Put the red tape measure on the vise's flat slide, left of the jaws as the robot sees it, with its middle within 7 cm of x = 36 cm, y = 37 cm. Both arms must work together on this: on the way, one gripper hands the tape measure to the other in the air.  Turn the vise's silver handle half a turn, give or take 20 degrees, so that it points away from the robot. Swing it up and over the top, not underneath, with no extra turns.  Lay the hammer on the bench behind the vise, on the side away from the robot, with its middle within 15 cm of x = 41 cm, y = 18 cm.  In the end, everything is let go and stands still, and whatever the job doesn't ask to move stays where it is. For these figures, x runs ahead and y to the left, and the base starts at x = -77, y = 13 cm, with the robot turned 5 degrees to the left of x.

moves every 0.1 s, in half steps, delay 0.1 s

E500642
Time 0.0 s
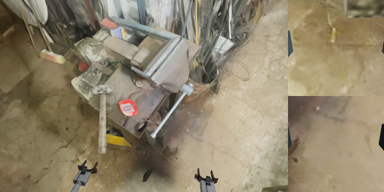C565 R579835261514567573598499482079e558794115 L375844278512567574599501483079e346797132 E500517

R501494504 E500642
R501494504 L496500501 E500599
E500530
hold
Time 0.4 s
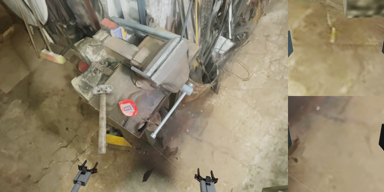C565 R579835261514567573598499482079e558794115 L375844278512567574599501483079e346797132 E500538

hold
R500484502e500486500 L500486500e500486500
R500472500e500472500 L500472500e500472500
R502462500e500464500 L500464500e500464500
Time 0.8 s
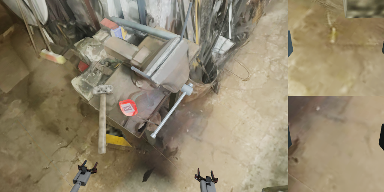C565 R579833261514567573598499482079e558793115 L375843278512567574599501483079e346795132 E500538

R500462500e500464500 L500464500e500464500
R500464500e500464500 L500462500e500464500
R500464500e500464500 L500462500e500464500
R500462500e500462500 L500464500e500462500
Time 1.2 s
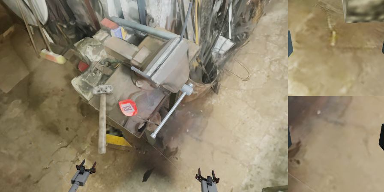C565 R579825261514567573598499482079e558785115 L375835278512567574599501483079e346787132 E500538

R500462502e500462500 L500464502e500462500
R500464502e500464502 L500464500e500464500
R500464500e500464500 L500464500e500464500
R500462500e500464500 L500464500e500464500
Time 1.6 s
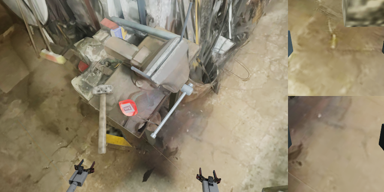C565 R579818261514567573598499482079e558778115 L375828278512567574599501483079e346780132 E500538

R500462500e500464500 L498462500e500464500
R500464500e498464500 L500462500e500464500
R500464500e500464500 L500464500e500464500
R498464500e500464500 L500464500e500464500
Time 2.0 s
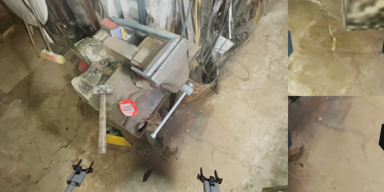C565 R579811261514567573598499482079e558771115 L375821278512567574599502483079e346773132 E500538

R500462500e500464500 L500464500e500464500
R502462500e500464500 L500464500e500464500
R500464500e500464500 L500464500e500464500
R500464500e500462500 L500464500e500462500
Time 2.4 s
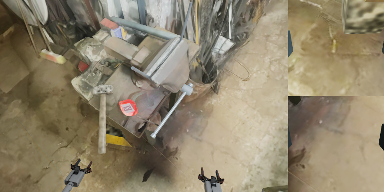C565 R579804261514567573598499482079e558764115 L375814278512567574599502483079e346766132 E500538

R500464500e500462500 L500464500e500462500
R500464500e500464500 L500462500e500464500
R500462502e500464502 L500462500e500464500
R500462502e500464502 L500464500e500464500
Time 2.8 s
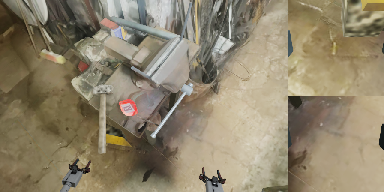C565 R579797261514567573598499482079e558757115 L375807278512567574599502483079e346759132 E500538

R500462500e500464500 L500464500e500464500
R500464500e500464500 L500464500e500464500
R500464500e500464500 L500464502e500464500
R500464500e500464500 L500464500e500464500
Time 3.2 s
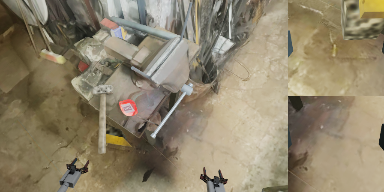C565 R579790261514567573598499482079e558750115 L375800278512567574599502483079e346752132 E500538

R500462500e500464500 L500462500e500464500
R500462500e498464500 L500464500e498464500
R500464500e498464500 L500464500e500462500
R500464500e500462500 L500464500e500462500
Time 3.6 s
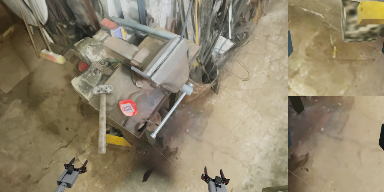C565 R579784261514567573598499482079e558744115 L375794278512567574599502483079e346746132 E500538

R500464500e500464500 L500462500e500464500
R500464500e500464500 L500464500e500464500
R500462500e500464500 L500464500e500464500
R500462500e500464500 L500464500e500464500
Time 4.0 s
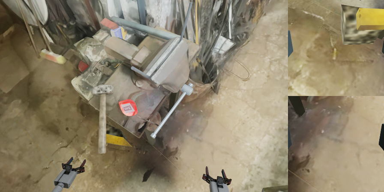C565 R579777261514567573598499482079e558737115 L375787278512567574599502483079e346739132 E500538

R500464502e500464500 L500464500e500464500
R500464502e500464500 L500464500e500464500
R500462500e500464500 L500464500e500464500
R500462500e500464500 L500464500e500464500
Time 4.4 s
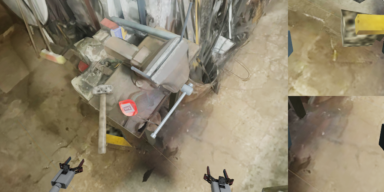C565 R579769261514567573598499482079e558729115 L375779278512567574599502483079e346731132 E500538

R500464500e500462500 L500464500e500462500
R500464500e500462500 L500462500e500462500
R500462500e500464500 L500462500e500464500
R500464500e500464500 L500464500e500464500
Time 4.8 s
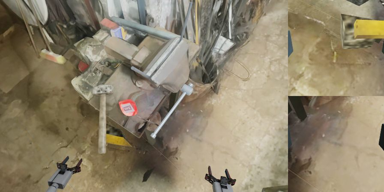C565 R579763261514567573598499482079e558722115 L375773278512567574599502483079e346725132 E500538

R500464500e500464500 L500464500e500464500
R500462500e500464500 L500464500e500464500
R500462500e500464500 L500464500e500464500
R500464500e500464500 L500464500e500464500
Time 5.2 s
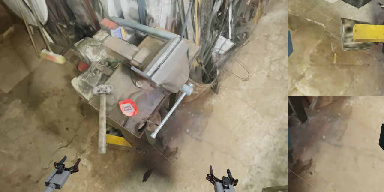C565 R579756261514567573598499482079e558716115 L375766278512567574599502483079e346718132 E500538

R500464500e500464500 L500464500e500464500
R500464500e500464500 L500464500e500464500
R500464500e500464500 L500464500e500462500
R500464500e500462500 L500464500e500462500
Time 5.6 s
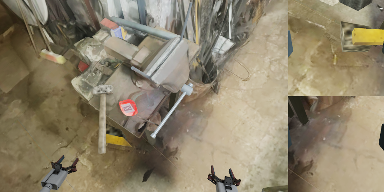C565 R579748261514567573598499482079e558708115 L375758278512567574599502483079e346710132 E500538

R500462500e500464500 L500464500e500464500
R500462500e500464500 L500464500e500464500
R500464502e500464500 L498464500e500464500
R500464502e500464500 L498464500e500464500
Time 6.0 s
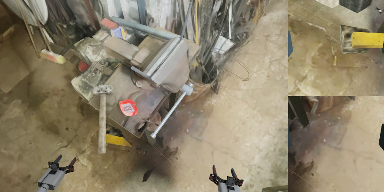C565 R579741261514566573598499482079e558701115 L375751278512567574599502483079e346703132 E500538

R500464500e500464500 L500464500e500464500
R500462500e500464500 L500462500e500464500
R500476500e500476500 L500474500e500476500
R500490500e500490500 L502490500e500488500
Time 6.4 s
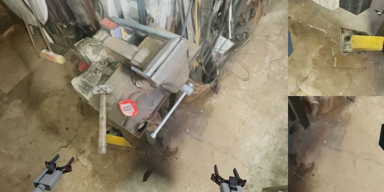C565 R579735261514566573598499482079e558695116 L375745278512567574599502483079e345698132 E500538

Re500496500 Le500496500
Re500496500 Le500496500
Re498496500 Le500496500
Re498496500 Le500496500
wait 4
R492502499498496500500 L500492498500504500500
R484504499496492501500 L501486494500506502500
R465510498494480501500 L500472488499514504500
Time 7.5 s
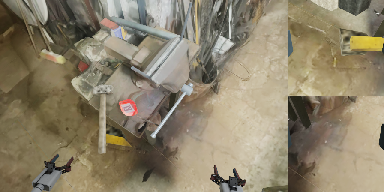C565 R578735261512567573599499485079e559694116 L375743277513566574598502481079e341696133 E500538

R449516499492472499500 L503460479497522505500
R432522495488462500500 L502444473497530507500
R416520494488454502500 L503434467497536509500
R415512492492452501500 L500428465498538511500
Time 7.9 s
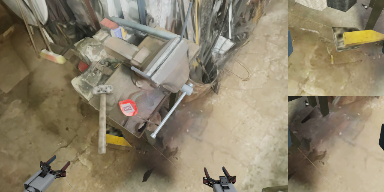C565 R563739260491573568599500513079e564693118 L376733272525569568592505461079e324691137 E500538

R413506488494448503500 L502428463498540511500
R414494486499448504500 L500426465498540511500
R416486486503448506500 L500426465498540511500
R418478484507450507500 L500426465498540511500
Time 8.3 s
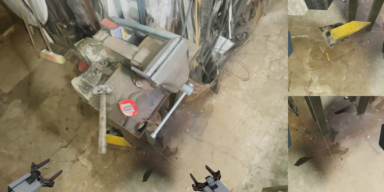C565 R543739257463573558586503551079e569689123 L378718263539573556575509435079e300676145 E500538

R422470483512450508500 L498426466496540511500
R426462480516450509500 L498424466498538511500
R432452479518454511500 L500422465497538509500e420334552
R437444478522456510500 L498426464498538511500
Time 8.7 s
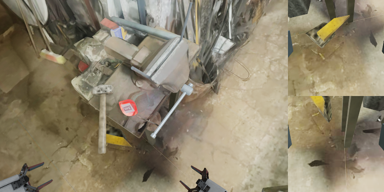C565 R529733253442565549565500576079e570684126 L379705256549577542555511417079e285655155 E500538

R439440478524456512500 L498424464498538511500
R447434477527458514500 L500424464496538511500
R454430479531462515500 L501424467498538511500
R460428478533464517500 L501424467498540511500
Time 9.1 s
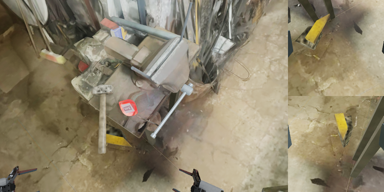C565 R516718247420548536533485593079e569676131 L380688246553582522524511403079e275627166 E500538

R466426477535466516500 L499424468498538511500
R476422480537470516500 L503422471499538506500
R480422477538472518500 L505422469497538507500
R488420478542474519500 L505422469497538509500
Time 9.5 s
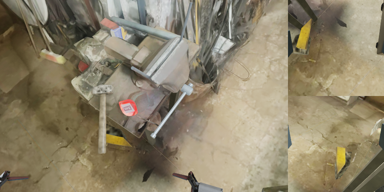C565 R509702242408528526514462591079e568675136 L380673237552586504493509401079e275615176 E500538

R492418479544476521500 L507422468499540508500
R500418478544480521500 L507422468497540507500
R505418479544482521500 L509424468497538507500
R511422480544486521500 L509424468499538506500
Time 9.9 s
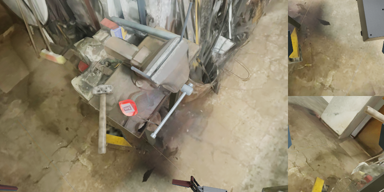C565 R509685236401506515507434575079e567673140 L381658229545589487464505407079e281611186 E500538

R513424480542488521500 L507426468499538506500
R513436482536490518500 L506438475499530506500
R514448487529494515500 L507450481499524506500
R509466492520496511500 L504466487499518504500
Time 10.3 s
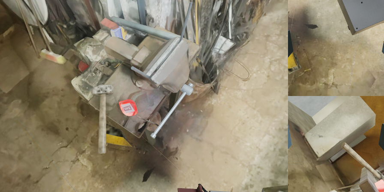C565 R512673233401491508512419557079e566671144 L381647224537590477445501417079e287608195 E500538

R505478495511498506500 L505478493500512500500
R502488498 L501490496e499482504
L502496500e496484501
hold
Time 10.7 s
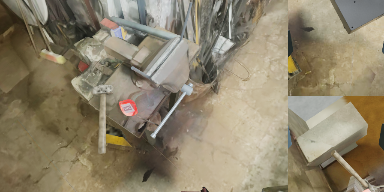C565 R513669232401487506515415551079e566670145 L382643222534590474438501421079e289606198 E500538

hold
B504503497
B508505495
B512508493
B515510491
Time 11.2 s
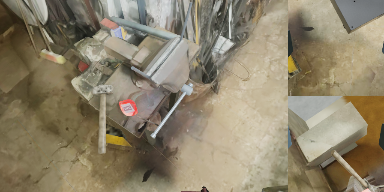C565 R513669233401487507515415551079e566670146 L382643224534590474438500422079e289605201 E500538

B517511491
B517511490
B517511490
B517510490
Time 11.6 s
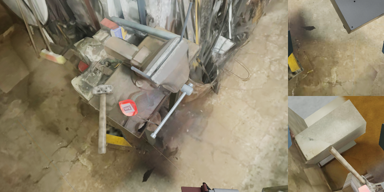C565 R513669236401487508516415551079e565670148 L382643229533590473437500423079e289605207 E500538

B516510490
B516510490
B516511490
B516511491
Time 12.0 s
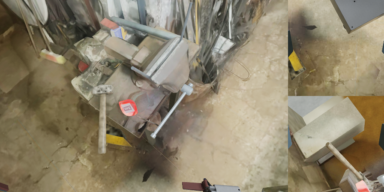C565 R514669239401487510517415551079e564670151 L383643235533590473435500424079e289605215 E500538

B517511491
B517511490
B517511490
B517511490
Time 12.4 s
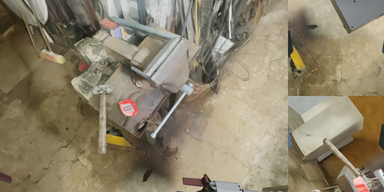C565 R515669243402487512518415550079e563670153 L383643241532590472434500425079e290605223 E500538

B516511490
B516511490
B516510491
B516510491
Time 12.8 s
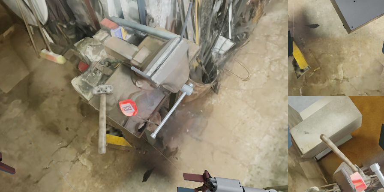C565 R516669246402487514519415550079e562670155 L384643247532590471432500426079e290605231 E500538

B516510490
B516511490
B517511490
B517511490
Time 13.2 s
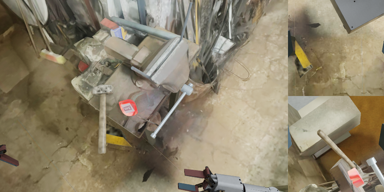C565 R516669249402487516520415550079e561670158 L385643252531590471431500428079e291605237 E500538

B517511490
B517511490
B516511490
B516511491
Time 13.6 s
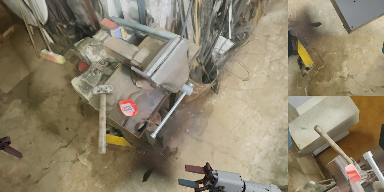C565 R517669252402486518521415549079e560670160 L386643258531590470430500429079e291605245 E500538

B516511491
B516511491
B517511490
B517511490
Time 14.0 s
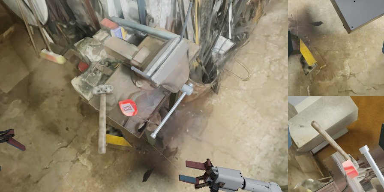C565 R518669256403486520522415549079e559670163 L387643264530590470428500430079e292605253 E500538

B517511490
B516510490
B516510490
B516510490
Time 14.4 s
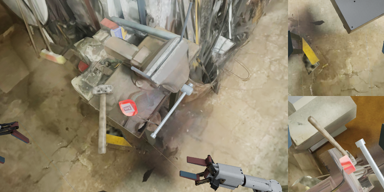C565 R519669259403486521523415548079e559670166 L389643270529590469427500432079e293605261 E500538

B516511490
B516511490
B516511490
B516511491
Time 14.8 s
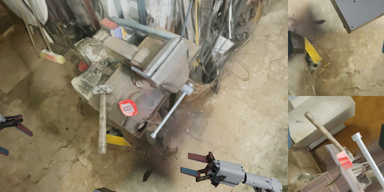C565 R521669263404486523523415548079e558670168 L390643276529590469426500433079e295605268 E500538

B517511490
B517511490
B517511490
B516511490
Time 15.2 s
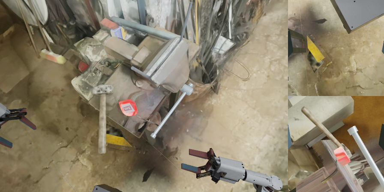C565 R522669266404486525524415547079e558670170 L391643281528590468424500435079e296605276 E500538

B516511490
B516511491
B516511491
B516511490
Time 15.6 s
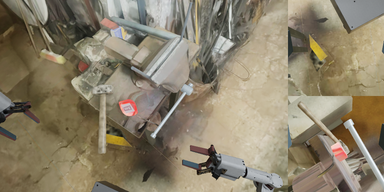C565 R523669269405486527525415547079e557670173 L393643286528590468423500436079e297605282 E500538

B516511490
B516511490
B517511490
B517511490
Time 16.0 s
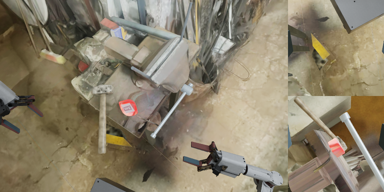C565 R524669272405486528526415547079e556670175 L394643292527590467422500437079e299605290 E500538

B517511490
B517511490
B516510490
B516510490
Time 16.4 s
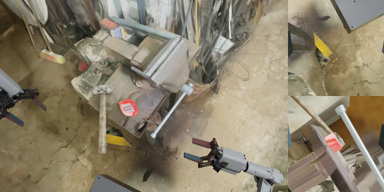C565 R526669276406486530527415546079e556670178 L396643298526590467421500439079e301605298 E500538

B516511491
B516511490
B516511490
B516511490
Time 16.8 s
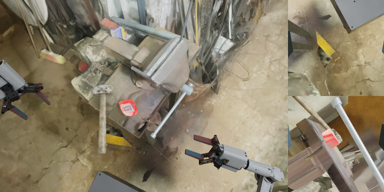C565 R527669279406486532528415545079e555670181 L398643304526590466420500440079e303605305 E500538

B516511490
B516511491
B516511491
B517511490
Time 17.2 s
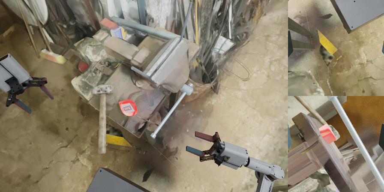C565 R528669281407486534529415545079e555670183 L400643309525590466419500442079e304605312 E500538

B517511490
B517511490
B516511490
B516511490
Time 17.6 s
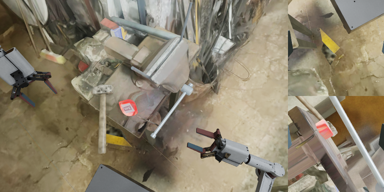C565 R530669285408486536529415544079e555670186 L402643315524590465418500443079e307605320 E500538

B516511490
B516511490
B516511491
B516511491
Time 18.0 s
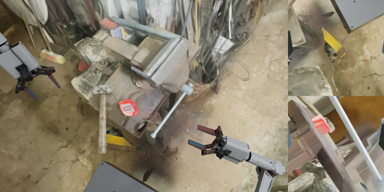C565 R531669287408486537530415544079e554670188 L404643320524590465417500445079e309605326 E500538

B516511490
B516511490
B516511490
B516511490
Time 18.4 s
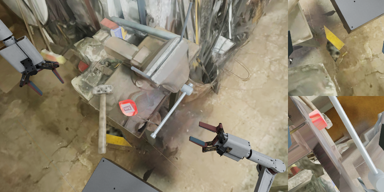C565 R533669291409486539531415543079e554670191 L406643325523590464416500446079e311605334 E500538

B516511491
B516511490
B516511490
B516511490
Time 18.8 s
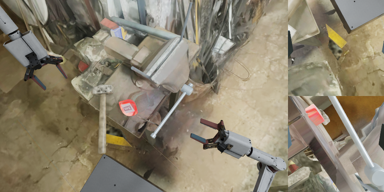C565 R535669294410486541532415543079e554670194 L409643331522590464414500448079e314605342 E500538

B516511490
B516511490
B512508493
B508505496
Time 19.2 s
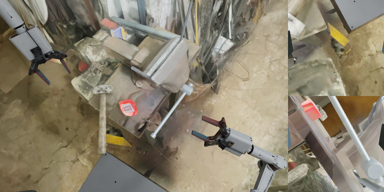C565 R536669296410486542533415542079e554670196 L411643336522590463414500450079e316605347 E500538

B504503498
hold
hold
hold
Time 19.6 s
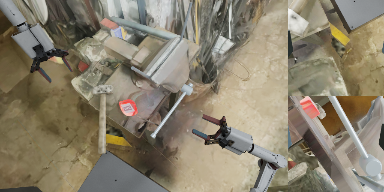C565 R537669297411486543533415542079e554670197 L412643337522590463413500450079e317605350 E500538

hold
R495498503500500500472
R489496505500500500471
R476492510500500500479
R463488516
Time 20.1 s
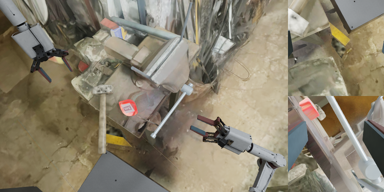C565 R534668298410486542533415541048e552671198 L412643337522590463413500450079e317605350 E500538

R450484521
R441484527
R440484525500500500487
R444486523500500500487
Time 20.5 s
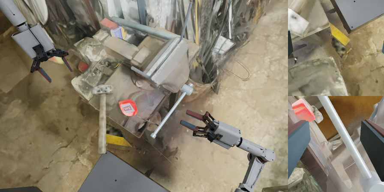C565 R523664304411486543533415541046e546673199 L412643337522590463413500450079e317605350 E500538

R450490521500498500491
R454490521
R463492516
R470494512
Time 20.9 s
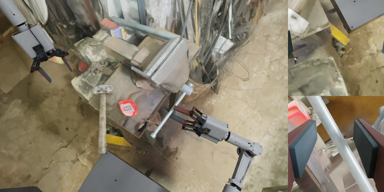C565 R514662308410486542533415541036e540674201 L412643337522590463413500450079e317605350 E500538

R482496509500500500494
R489496505500500500494
R494498501500500500495
hold
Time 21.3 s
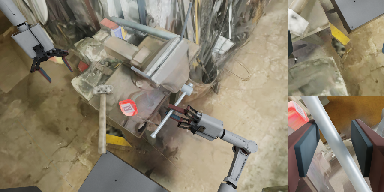C565 R511662309410486542532415541031e538674201 L412643337522590463413500450079e317605350 E500538

hold
hold
R501490502498502501494 L502500499
R501480502499502503494 L504502500501502502500
R504454507494500506488 L510506496501504502500
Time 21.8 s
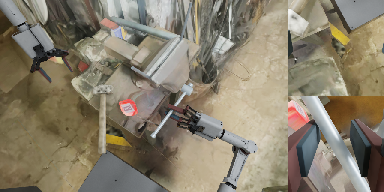C565 R511662309411487543532415542029e538674201 L412643337521590463413500450079e318605350 E500538

R508430514491500508491 L516508495503508501500
R518416529478502518485 L522512494503510501500
R529410543466502528489 L527514490504512502500
R534424547463502532492 L529516489506514501500
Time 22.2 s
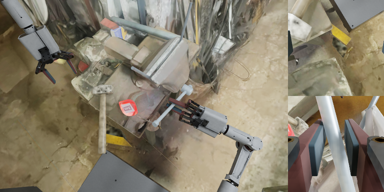C565 R514646314412483545543429556016e538673205 L416646336518592464410500457079e324607352 E500538

R537442548459504532494 L531516490506514501500e540502511
R536458546457504533500 L531516490504514502500e541502510
R534468545459504532500 L530514491504514502500
R534476545459502532500 L530516491504514500500
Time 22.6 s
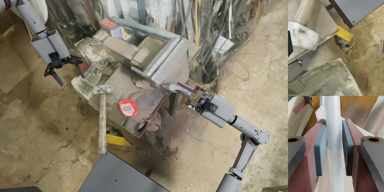C565 R521637324419478554558462572013e538670210 L422649334513593466406501466079e333608354 E500538

R536482546457502533506 L530516488504514500500
R537488548457504533500 L530516488504514502500
R536494546457504533500 L531516490504514502500
R537502545457502533500 L530516491506514501500
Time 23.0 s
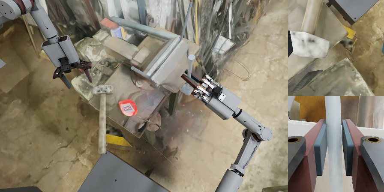C565 R527634333425477562564497577013e539668213 L428653333509594467403501475079e341610355 E500538

R537508545457502533500 L529516489506514501500
R536514543455502534500 L530516488504514502500
R535518542457502533500 L531516490504514502500e553528495
R532526541455502534500 L530516491506514501500e551532492
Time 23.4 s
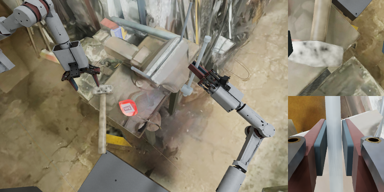C565 R536636343432480571560542569013e540665216 L435657331504596471401500486079e351613356 E500538

R530530538455504534500 L530516488503512501500
R530536533456504535500 L524512490503510501500
R528540530456502535500 L521510492503510501500
R523544526456502535500 L513506494503506501500e527524490
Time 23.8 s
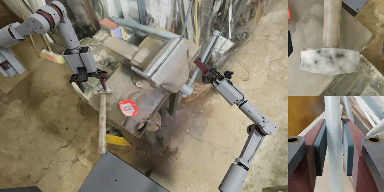C565 R541642350437487577548571551013e542663217 L439659329502596473400500493079e359617355 E500538

R522548524455502534500 L508504498e521526489
R519552519456502536500 L505502497
R516556514455502534500
R510556508457502533500
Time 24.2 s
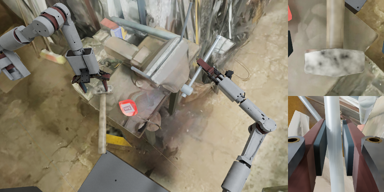C565 R546654356441499581524595519014e545661219 L441660329501597474400500495079e362620354 E500538

R508554505459502532500
R504548500463502527500
R501540497470500523500 Le507510496
R498526497481500514500 Le507510496
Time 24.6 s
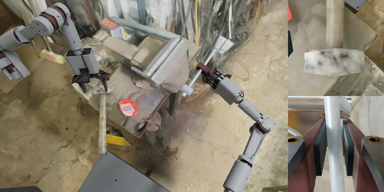C565 R548664357442508581504600493014e546661219 L440660330501597474400499495079e362620353 E500538

R499516498488500507500
R499508498494500506500
R499504498
R499502498
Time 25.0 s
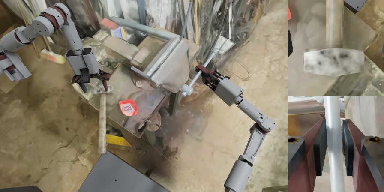C565 R548666357442509581500599489014e546660219 L440660329501597474400499495079e362621353 E500538

hold
R498504497
R499502498
R499502498498500501522 L501506494500502500472
R499502498498500501522 L501512490500502500472
R503500493500500500540 L504524479500502500479
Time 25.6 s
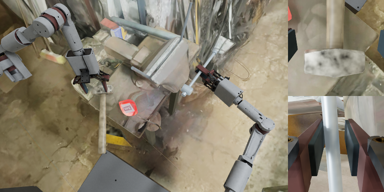C565 R547667357441510580500599488032e547661219 L441661329501597474400500495055e363623352 E500538

R507496489500500500540 L506536471500504500500
R519496477501500497536 L506544471
R527494464501500497518 L503546475
R536492452503500498506 L500544481e499544479
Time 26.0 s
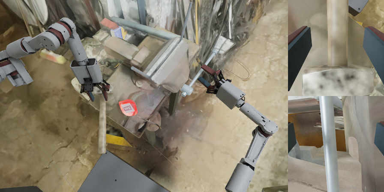C565 R550666352441511580501599487077e548662216 L442670323501597474400500497050e363628350 E500538

R543490443 L499542484e500546477
R538492451503500498500 L501534486
R535492457 L499526491
R523494472 L500516496
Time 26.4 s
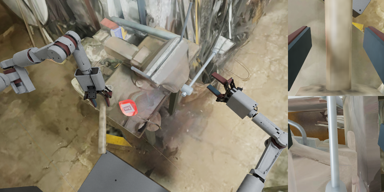C565 R557665342441509580502599490077e550665210 L442677321500597474400500497050e363634347 E500538

R516496483 L501510497
R507498493 L501504497e504516491
Le502514492
hold
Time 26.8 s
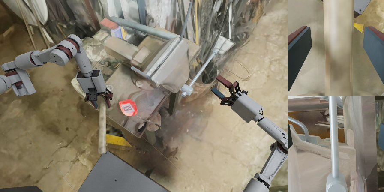C565 R560664339441509580502599490077e552665208 L442679320500597474400499497050e363636346 E500538

hold
hold
L498500501499500498460
L500500500497500499460
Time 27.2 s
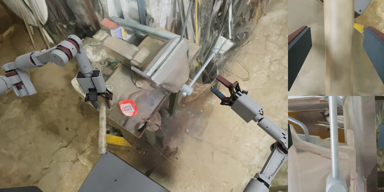C565 R560664339441509580502599490077e552665208 L442679320501596474400500497041e363637346 E500538

L500500500498500501460
L501498502500500500471
L500498500500500500472
L500500500500500500472
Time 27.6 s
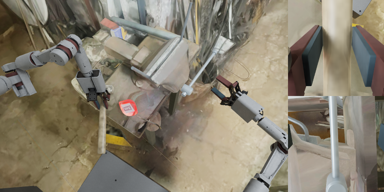C565 R560664339441509580502599490077e552665208 L442679320500596473400500498029e363637346 E500538

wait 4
L500492500
L497486499
L496472500
L496460500
L497450502
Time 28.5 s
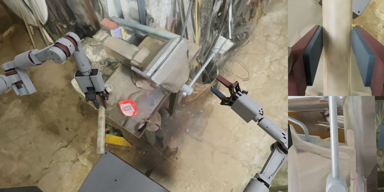C565 R560664339441509580502599490077e552665208 L441674320500596473400499497028e364635347 E500538

L494444501
L497452502
L498464501
L500480500
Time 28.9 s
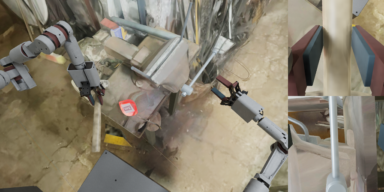C565 R560664339441509580502599490077e552665208 L440666320500596473400499497028e365631349 E500538

L501494502
hold
hold
R498498497501500494500 L491490512500496496490
R496496493502498492500 L484482524500490493490
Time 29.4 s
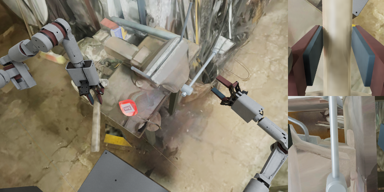C565 R560664339441509580503600491077e552665207 L439664321502596473400501496028e362629350 E500538

R492494484503494486500 L463464551500480488490
R491492477505492481500 L450450571498472482490
R491490470508488474500 L445446586499466479490
R488488462510486468500 L444446589499466479490
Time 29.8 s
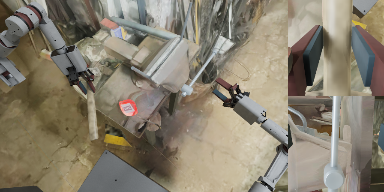C565 R558663334438515577517598495077e554666205 L431655334518595474403512478028e346627350 E500538

R487486461509486466500 L456450596500468481490
R485486460508486464500 L469456597500470481490
R486486459510486463500 L487464600501470483490
R486486459510484463500 L497472605502472485490e466484495
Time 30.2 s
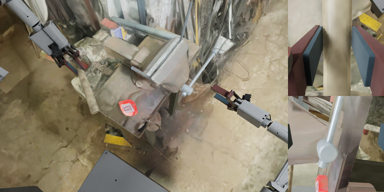C565 R555659327435525572539592504077e557666202 L425647351534592479412523460028e331624349 E500538

R486486459508484464500 L516480610503476486490
R487488461508486464500 L527484613504476488490
R488486461511486465500 L535488610504476488490
R487486459511486465500 L539488612506478487490
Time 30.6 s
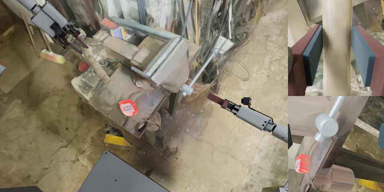C565 R551656317436538566563575518077e562665198 L429643378547588490425534443028e331622349 E500538

R485486460509486464500 L543490608504480488490
R485488460507484463500 L545492604503480489490
R477488463506484464500 L554498596500482493490
R471486464504484465500 L559502588500484496490
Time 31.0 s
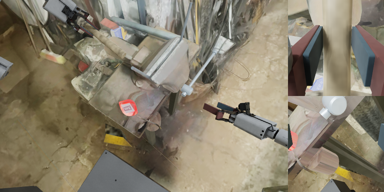C565 R547654308441552562578555529077e565664196 L438643401554584500437540433028e340620352 E500538

R462486465502484466500 L568506580502488499490
R457488468500484465500 L573510573501492502490
R446490470497484464500 L579514559498494504490
R440488471497486464500 L581516551496494505490e610460507
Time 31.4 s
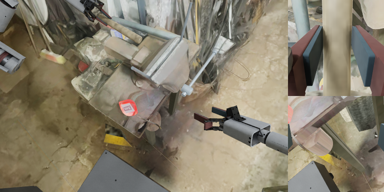C565 R538652301449567555586533539077e568661198 L453647416553585504442539429028e357615355 E500538

R431488472492486465500 L580520531497496507490e608466499
R426488475490484464500 L578526516495496508490
R421488478491484466500 L571534494495498510490
R419490479491484466500 L566540478495498510490
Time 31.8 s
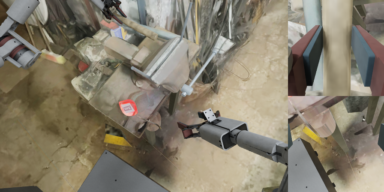C565 R525651295461580546588516545077e568655207 L467652420548588503442534426028e375609355 E500538

R418490489494486471500 L564542463495498510490
R417488499496486479500e441478576 L561544455493498511490
R417492511499488487500e431492564 L560540453495500510490e567504475
R414494520503490493500 L558534453496500509490e565506472
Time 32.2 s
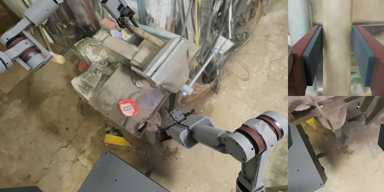C565 R508650293473589538585502553077e561649223 L479662413540592500440526424028e388607351 E500538

R417498530506492499500 L558530453496500505490
R419500536507494503500 L555526456496500505490
R423508538505500504500e425520520 L552522458
R425514542508504505500e420526514 L552518458498500504490
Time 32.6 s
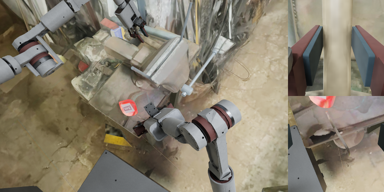C565 R490650302473587541583499556077e548650230 L492669403536593497440521423028e401607346 E500538

R425522542508510505500 L543522466
R435528543505514504500 L536522471
R447526535505512504500 L523524481
R457524529504512502500 L516526488498500501490e524502483
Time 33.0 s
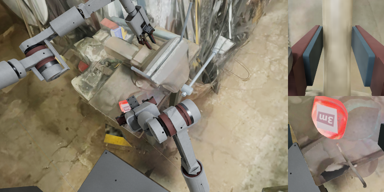C565 R477655311474584548588499548077e536654231 L500674397535594496440519423028e406608342 E500538

R472516520503508501500e467512497 L509524495e521500485
R481508512501504502500e477508498 L509520492
R490504504 L505514497
L501510497
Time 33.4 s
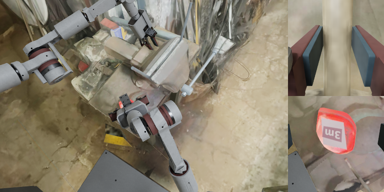C565 R472658314475583550589500545077e531656231 L501677396535594497440520422028e409608340 E500538

L499506498
L499504498
L499504498
L499504498
L499504498
L499504498
hold
hold
L497504499
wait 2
L499504498
hold
R499504503 L497504499501502502514
R499510506 L499504498501502502508
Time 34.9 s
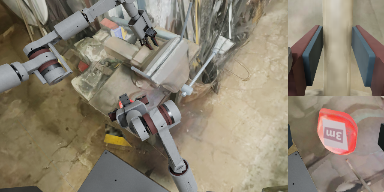C565 R472658314475583550589500545077e531657231 L501677397535594497440520423029e409609340 E500538

R496524509499504498500 L499504498498500501507
R495538515496506498500
R493550519494504499500 L498492501
R492556521496504498500 L498486504
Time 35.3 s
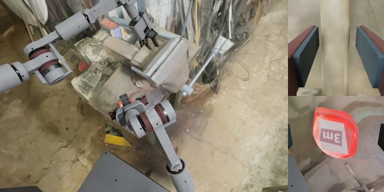C565 R471665317478584549591500542077e530658229 L501678396534594496440519423036e409608340 E500538

R494552518 L497470507
R492546514497502499500 L494454509
R494538513 L488440515501500494500
R494534513 L484432517502502492500
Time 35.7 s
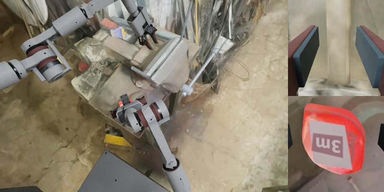C565 R470674320479585549592500540077e529660228 L500671397535594496439519423036e408606341 E500538

R495528510e511500495 L476424522503502489500
R495524508e515498498 L474416523505502485500
R501514506 L476432522503502486500e470512512
R499508503 L482450516501502490500e486506504
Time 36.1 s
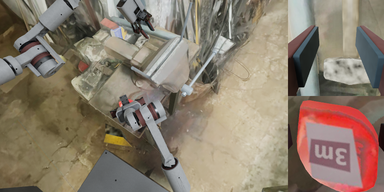C565 R469680322479585548592500540077e529661227 L496655401543590498440527425036e400607346 E500538

R501504502 L494474506
L501492502
hold
hold
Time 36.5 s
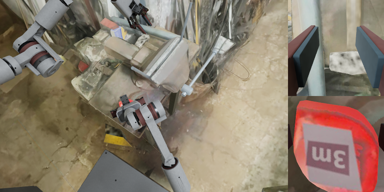C565 R469681323479585548592500540077e529661227 L494650402546589498440529425036e398608346 E500538

hold
R500500500500500500460 L485494498494498499540
R500500500500500500460 L467486497490498499540
R500498500500500500460 L435472493480496498531
R500498500500500500460 L408460488472496496512
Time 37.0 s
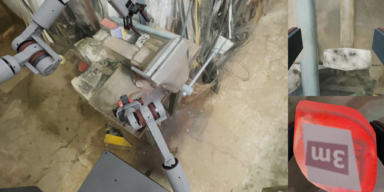C565 R469680323479585549592500540062e529661226 L487648400547588490441522422076e394608348 E500538

R500500500500500500460 L398454490470496493500
R500500500500500500460 L394454485468494494500
R498492497e510492505 L400458472472496496500
R495484496e511488510 L406458459479500497500
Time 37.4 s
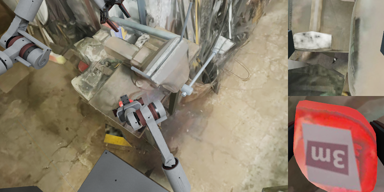C565 R469680323479585548592500540062e530661227 L465638396550582472444506418077e384610351 E500538

R493468493 L418464443483502496500
R489452486 L425468431488502496500e469558488
R485444491503506505490 L432472417493504497500e481566481
R485442498505510511490 L440472408498506497500
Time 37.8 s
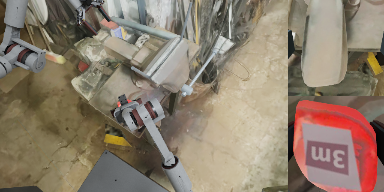C565 R468674320480585548592500539062e530659229 L450631383551578464442500418077e377619351 E500538

R486448511505520520490 L458478401499508498500
R488454522508528528490 L473482399499508498500
R488460526509532530490 L503488399499508498500
R489464528510534531490 L528494400499508498500
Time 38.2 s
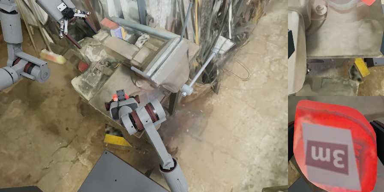C565 R465663324475578558597516520062e526660229 L442626360550577461438499421077e377631345 E500538

R487464529510534531490e484514486 L537496416501508497500
R489464528510534531490e489510490 L537498430501506497500
R490462530510534531490 L527500453
R489464528508534532490 L517500471497504499500
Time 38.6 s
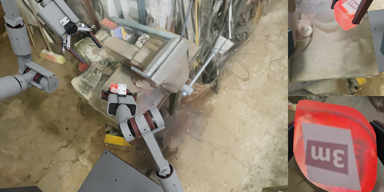C565 R463655331475567570592538496062e520663226 L449626345549577458435500424077e383636340 E500538

R489464528510534531490 L506498487
R489466528510532531490e483504496 L502498496
R488472522507526526490e500496504
R495474519506522517490
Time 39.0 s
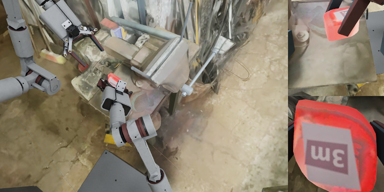C565 R461649337479557579578558478062e515665224 L450626343548576457434500425077e385637339 E500538

R496482512506514513490
R493490507503508508490e514492508
R498496504e522490512
R501494502
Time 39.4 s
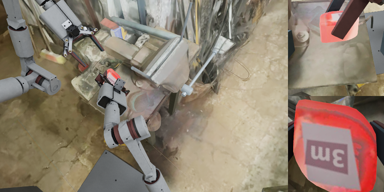C565 R460645339482554583572564474062e514664225 L450626343548576457434500425077e385637339 E500538

hold
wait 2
L503504498
L506510494
L510524486
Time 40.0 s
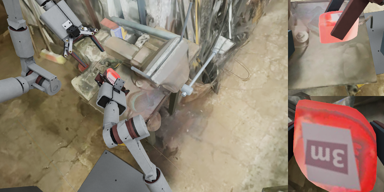C565 R460646339482554582572564474062e515664225 L450627343548576457434499425077e385639338 E500538

L516534481502498499500
L520544476
L525550473
L525548473
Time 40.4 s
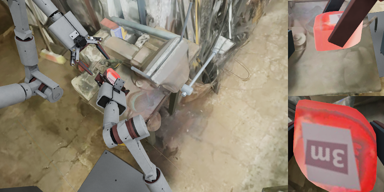C565 R460646339482554582572564474062e515664225 L455636338549576458435500424077e385645334 E500538

L523542476
L521538477
L522536479
L517530482
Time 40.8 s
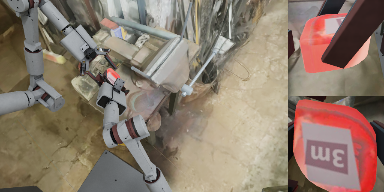C565 R460646339482554582572564474062e515664225 L460644334549576458435500424077e386651329 E500538

L514524484
L510516489
L506508494
L503502498500502500460
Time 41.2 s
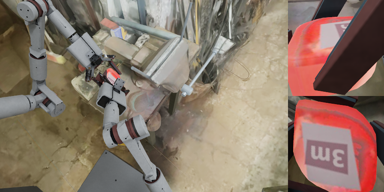C565 R460646339482554582572564474062e515664225 L462648331549576458435500424077e386654326 E500538

L502500499500502500460
L500500500500500500460
L500500500500500500460
L500498500500500500460
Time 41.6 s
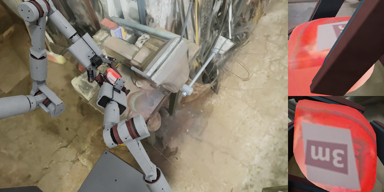C565 R461646339483554582573563474062e515664225 L462648331549576458434500425064e386654326 E500538

L500498500500500500460
hold
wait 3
R500500500501500502517
R500500500501500502517
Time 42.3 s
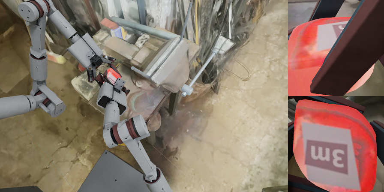C565 R461646339483554583572564474063e515664225 L462648331549576458434500425064e386654326 E500538

R500498500500500500515
R501500502501498497505
hold
hold
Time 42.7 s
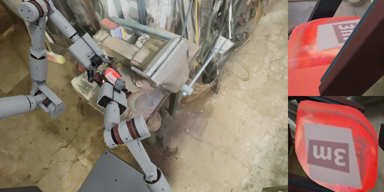C565 R460645339482553583572564474077e516664225 L462648331549577458435500424064e386654326 E500538

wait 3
R501492490
R505486481
R507476463e530490510
R511464446e538486512
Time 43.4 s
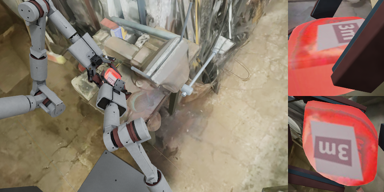C565 R461643334482553583572565474077e517664225 L462648331549577458435500424064e386654326 E500538

R516458443
R515458441
R512464450 L497494511497498495490
R508470460e527482516 L496490521494496490490
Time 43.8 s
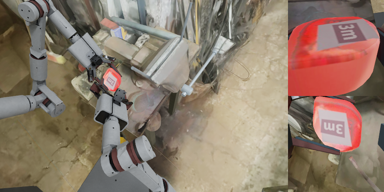C565 R463635322482553583572564475077e522662227 L462647332550575457435501424064e385654326 E500538

R507480472e529480517 L492480545487492480490
R508486486 L488470564479488470490
R503494493 L484466585473486465490
L485464594471484461490
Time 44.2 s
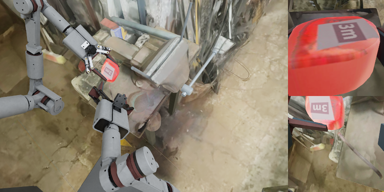C565 R464632318482553583572564475077e525660229 L460642344567557452440502420064e381655326 E500538

Re515488509 L490472598472484463490
Re518486510 L493482599475486466490
L499494602477488470490
L506504602480488472490
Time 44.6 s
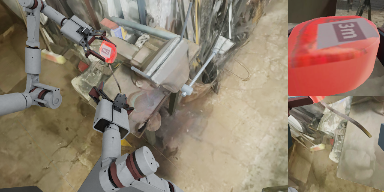C565 R465632318482553583572565475077e527659229 L459638362581531451448501415064e378654328 E500538

L509510598483490476490
L511514597484492477490
L510516581486492481490
L507518564489494486490
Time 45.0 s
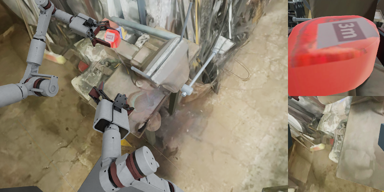C565 R465632318482553583572565475077e527659230 L462642384589508455455499411064e377646335 E500538

Re510490505 L504522540492498491490
Re511490507 L500522523495498496490
L501522509
L501522502
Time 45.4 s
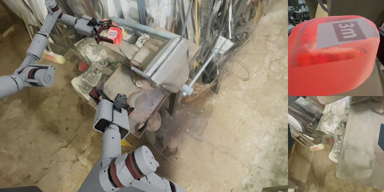C565 R465632318482553583572564474077e528658230 L462647390590502456456497410064e375640340 E500538

L500514500
L498508501
hold
hold
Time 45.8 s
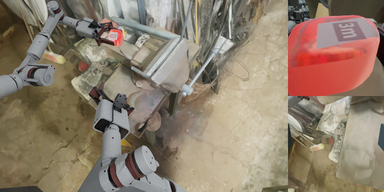C565 R465632318482553583572564474077e528658230 L462649390590501456456497410064e375639341 E500538

hold
hold
L500498500500500500515
L500498500500500500515
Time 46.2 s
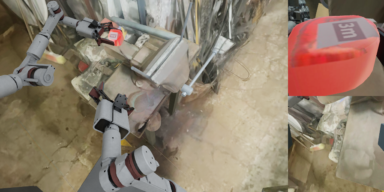C565 R465632318482553583572564474077e529658230 L462649390590501456456497410064e375639341 E500538

L500500500500500500513
L500498500500500500505
hold
hold
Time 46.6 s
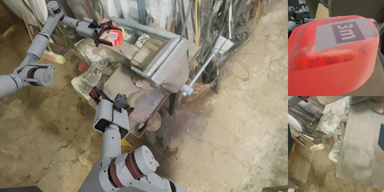C565 R465632318482553583572564474077e529658230 L462649390590501456456498410077e375639341 E500538

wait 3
L498494501
L498488501
L495474503
L489462505
L482456504
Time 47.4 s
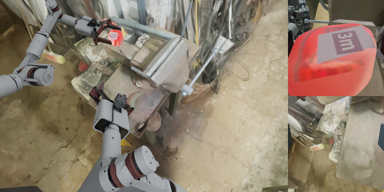C565 R465632318482553583572564474077e529658230 L461645391590502456456497410077e375639341 E500538

L474456504
L457456503
L442456501
L443464500
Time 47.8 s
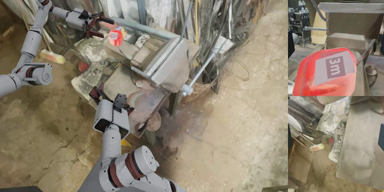C565 R465632318482553583572564474077e529658230 L453635391590502456456497410077e372640341 E500538

L448470499
L464480499
L478488499
L490494499
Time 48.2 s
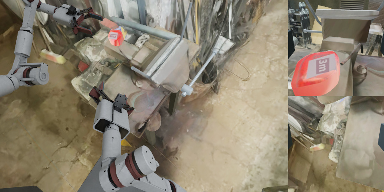C565 R465632318482553583572564474077e529658230 L445631391590502456456497410077e369641341 E500538

hold
hold
hold
hold
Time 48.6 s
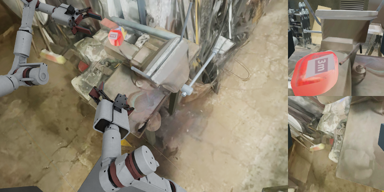C565 R465632318482553583572564474077e529658230 L444630391590502456456498410077e368641341 E500538

hold
hold
hold
hold
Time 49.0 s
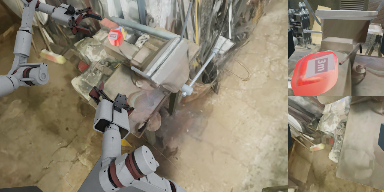C565 R465632318482553583572564474077e529658230 L444630391590502456456498410077e368641341 E500538

hold
hold
hold
hold
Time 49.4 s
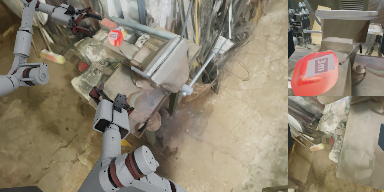C565 R465632318482553583572564474077e529658230 L444630391590502456456498410077e368641341 E500538

hold
hold
hold
hold
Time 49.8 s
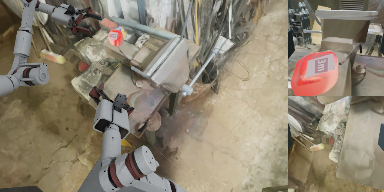C565 R465632318482553583572564474077e529658230 L444630391590502456456498410077e368641341 E500538

done
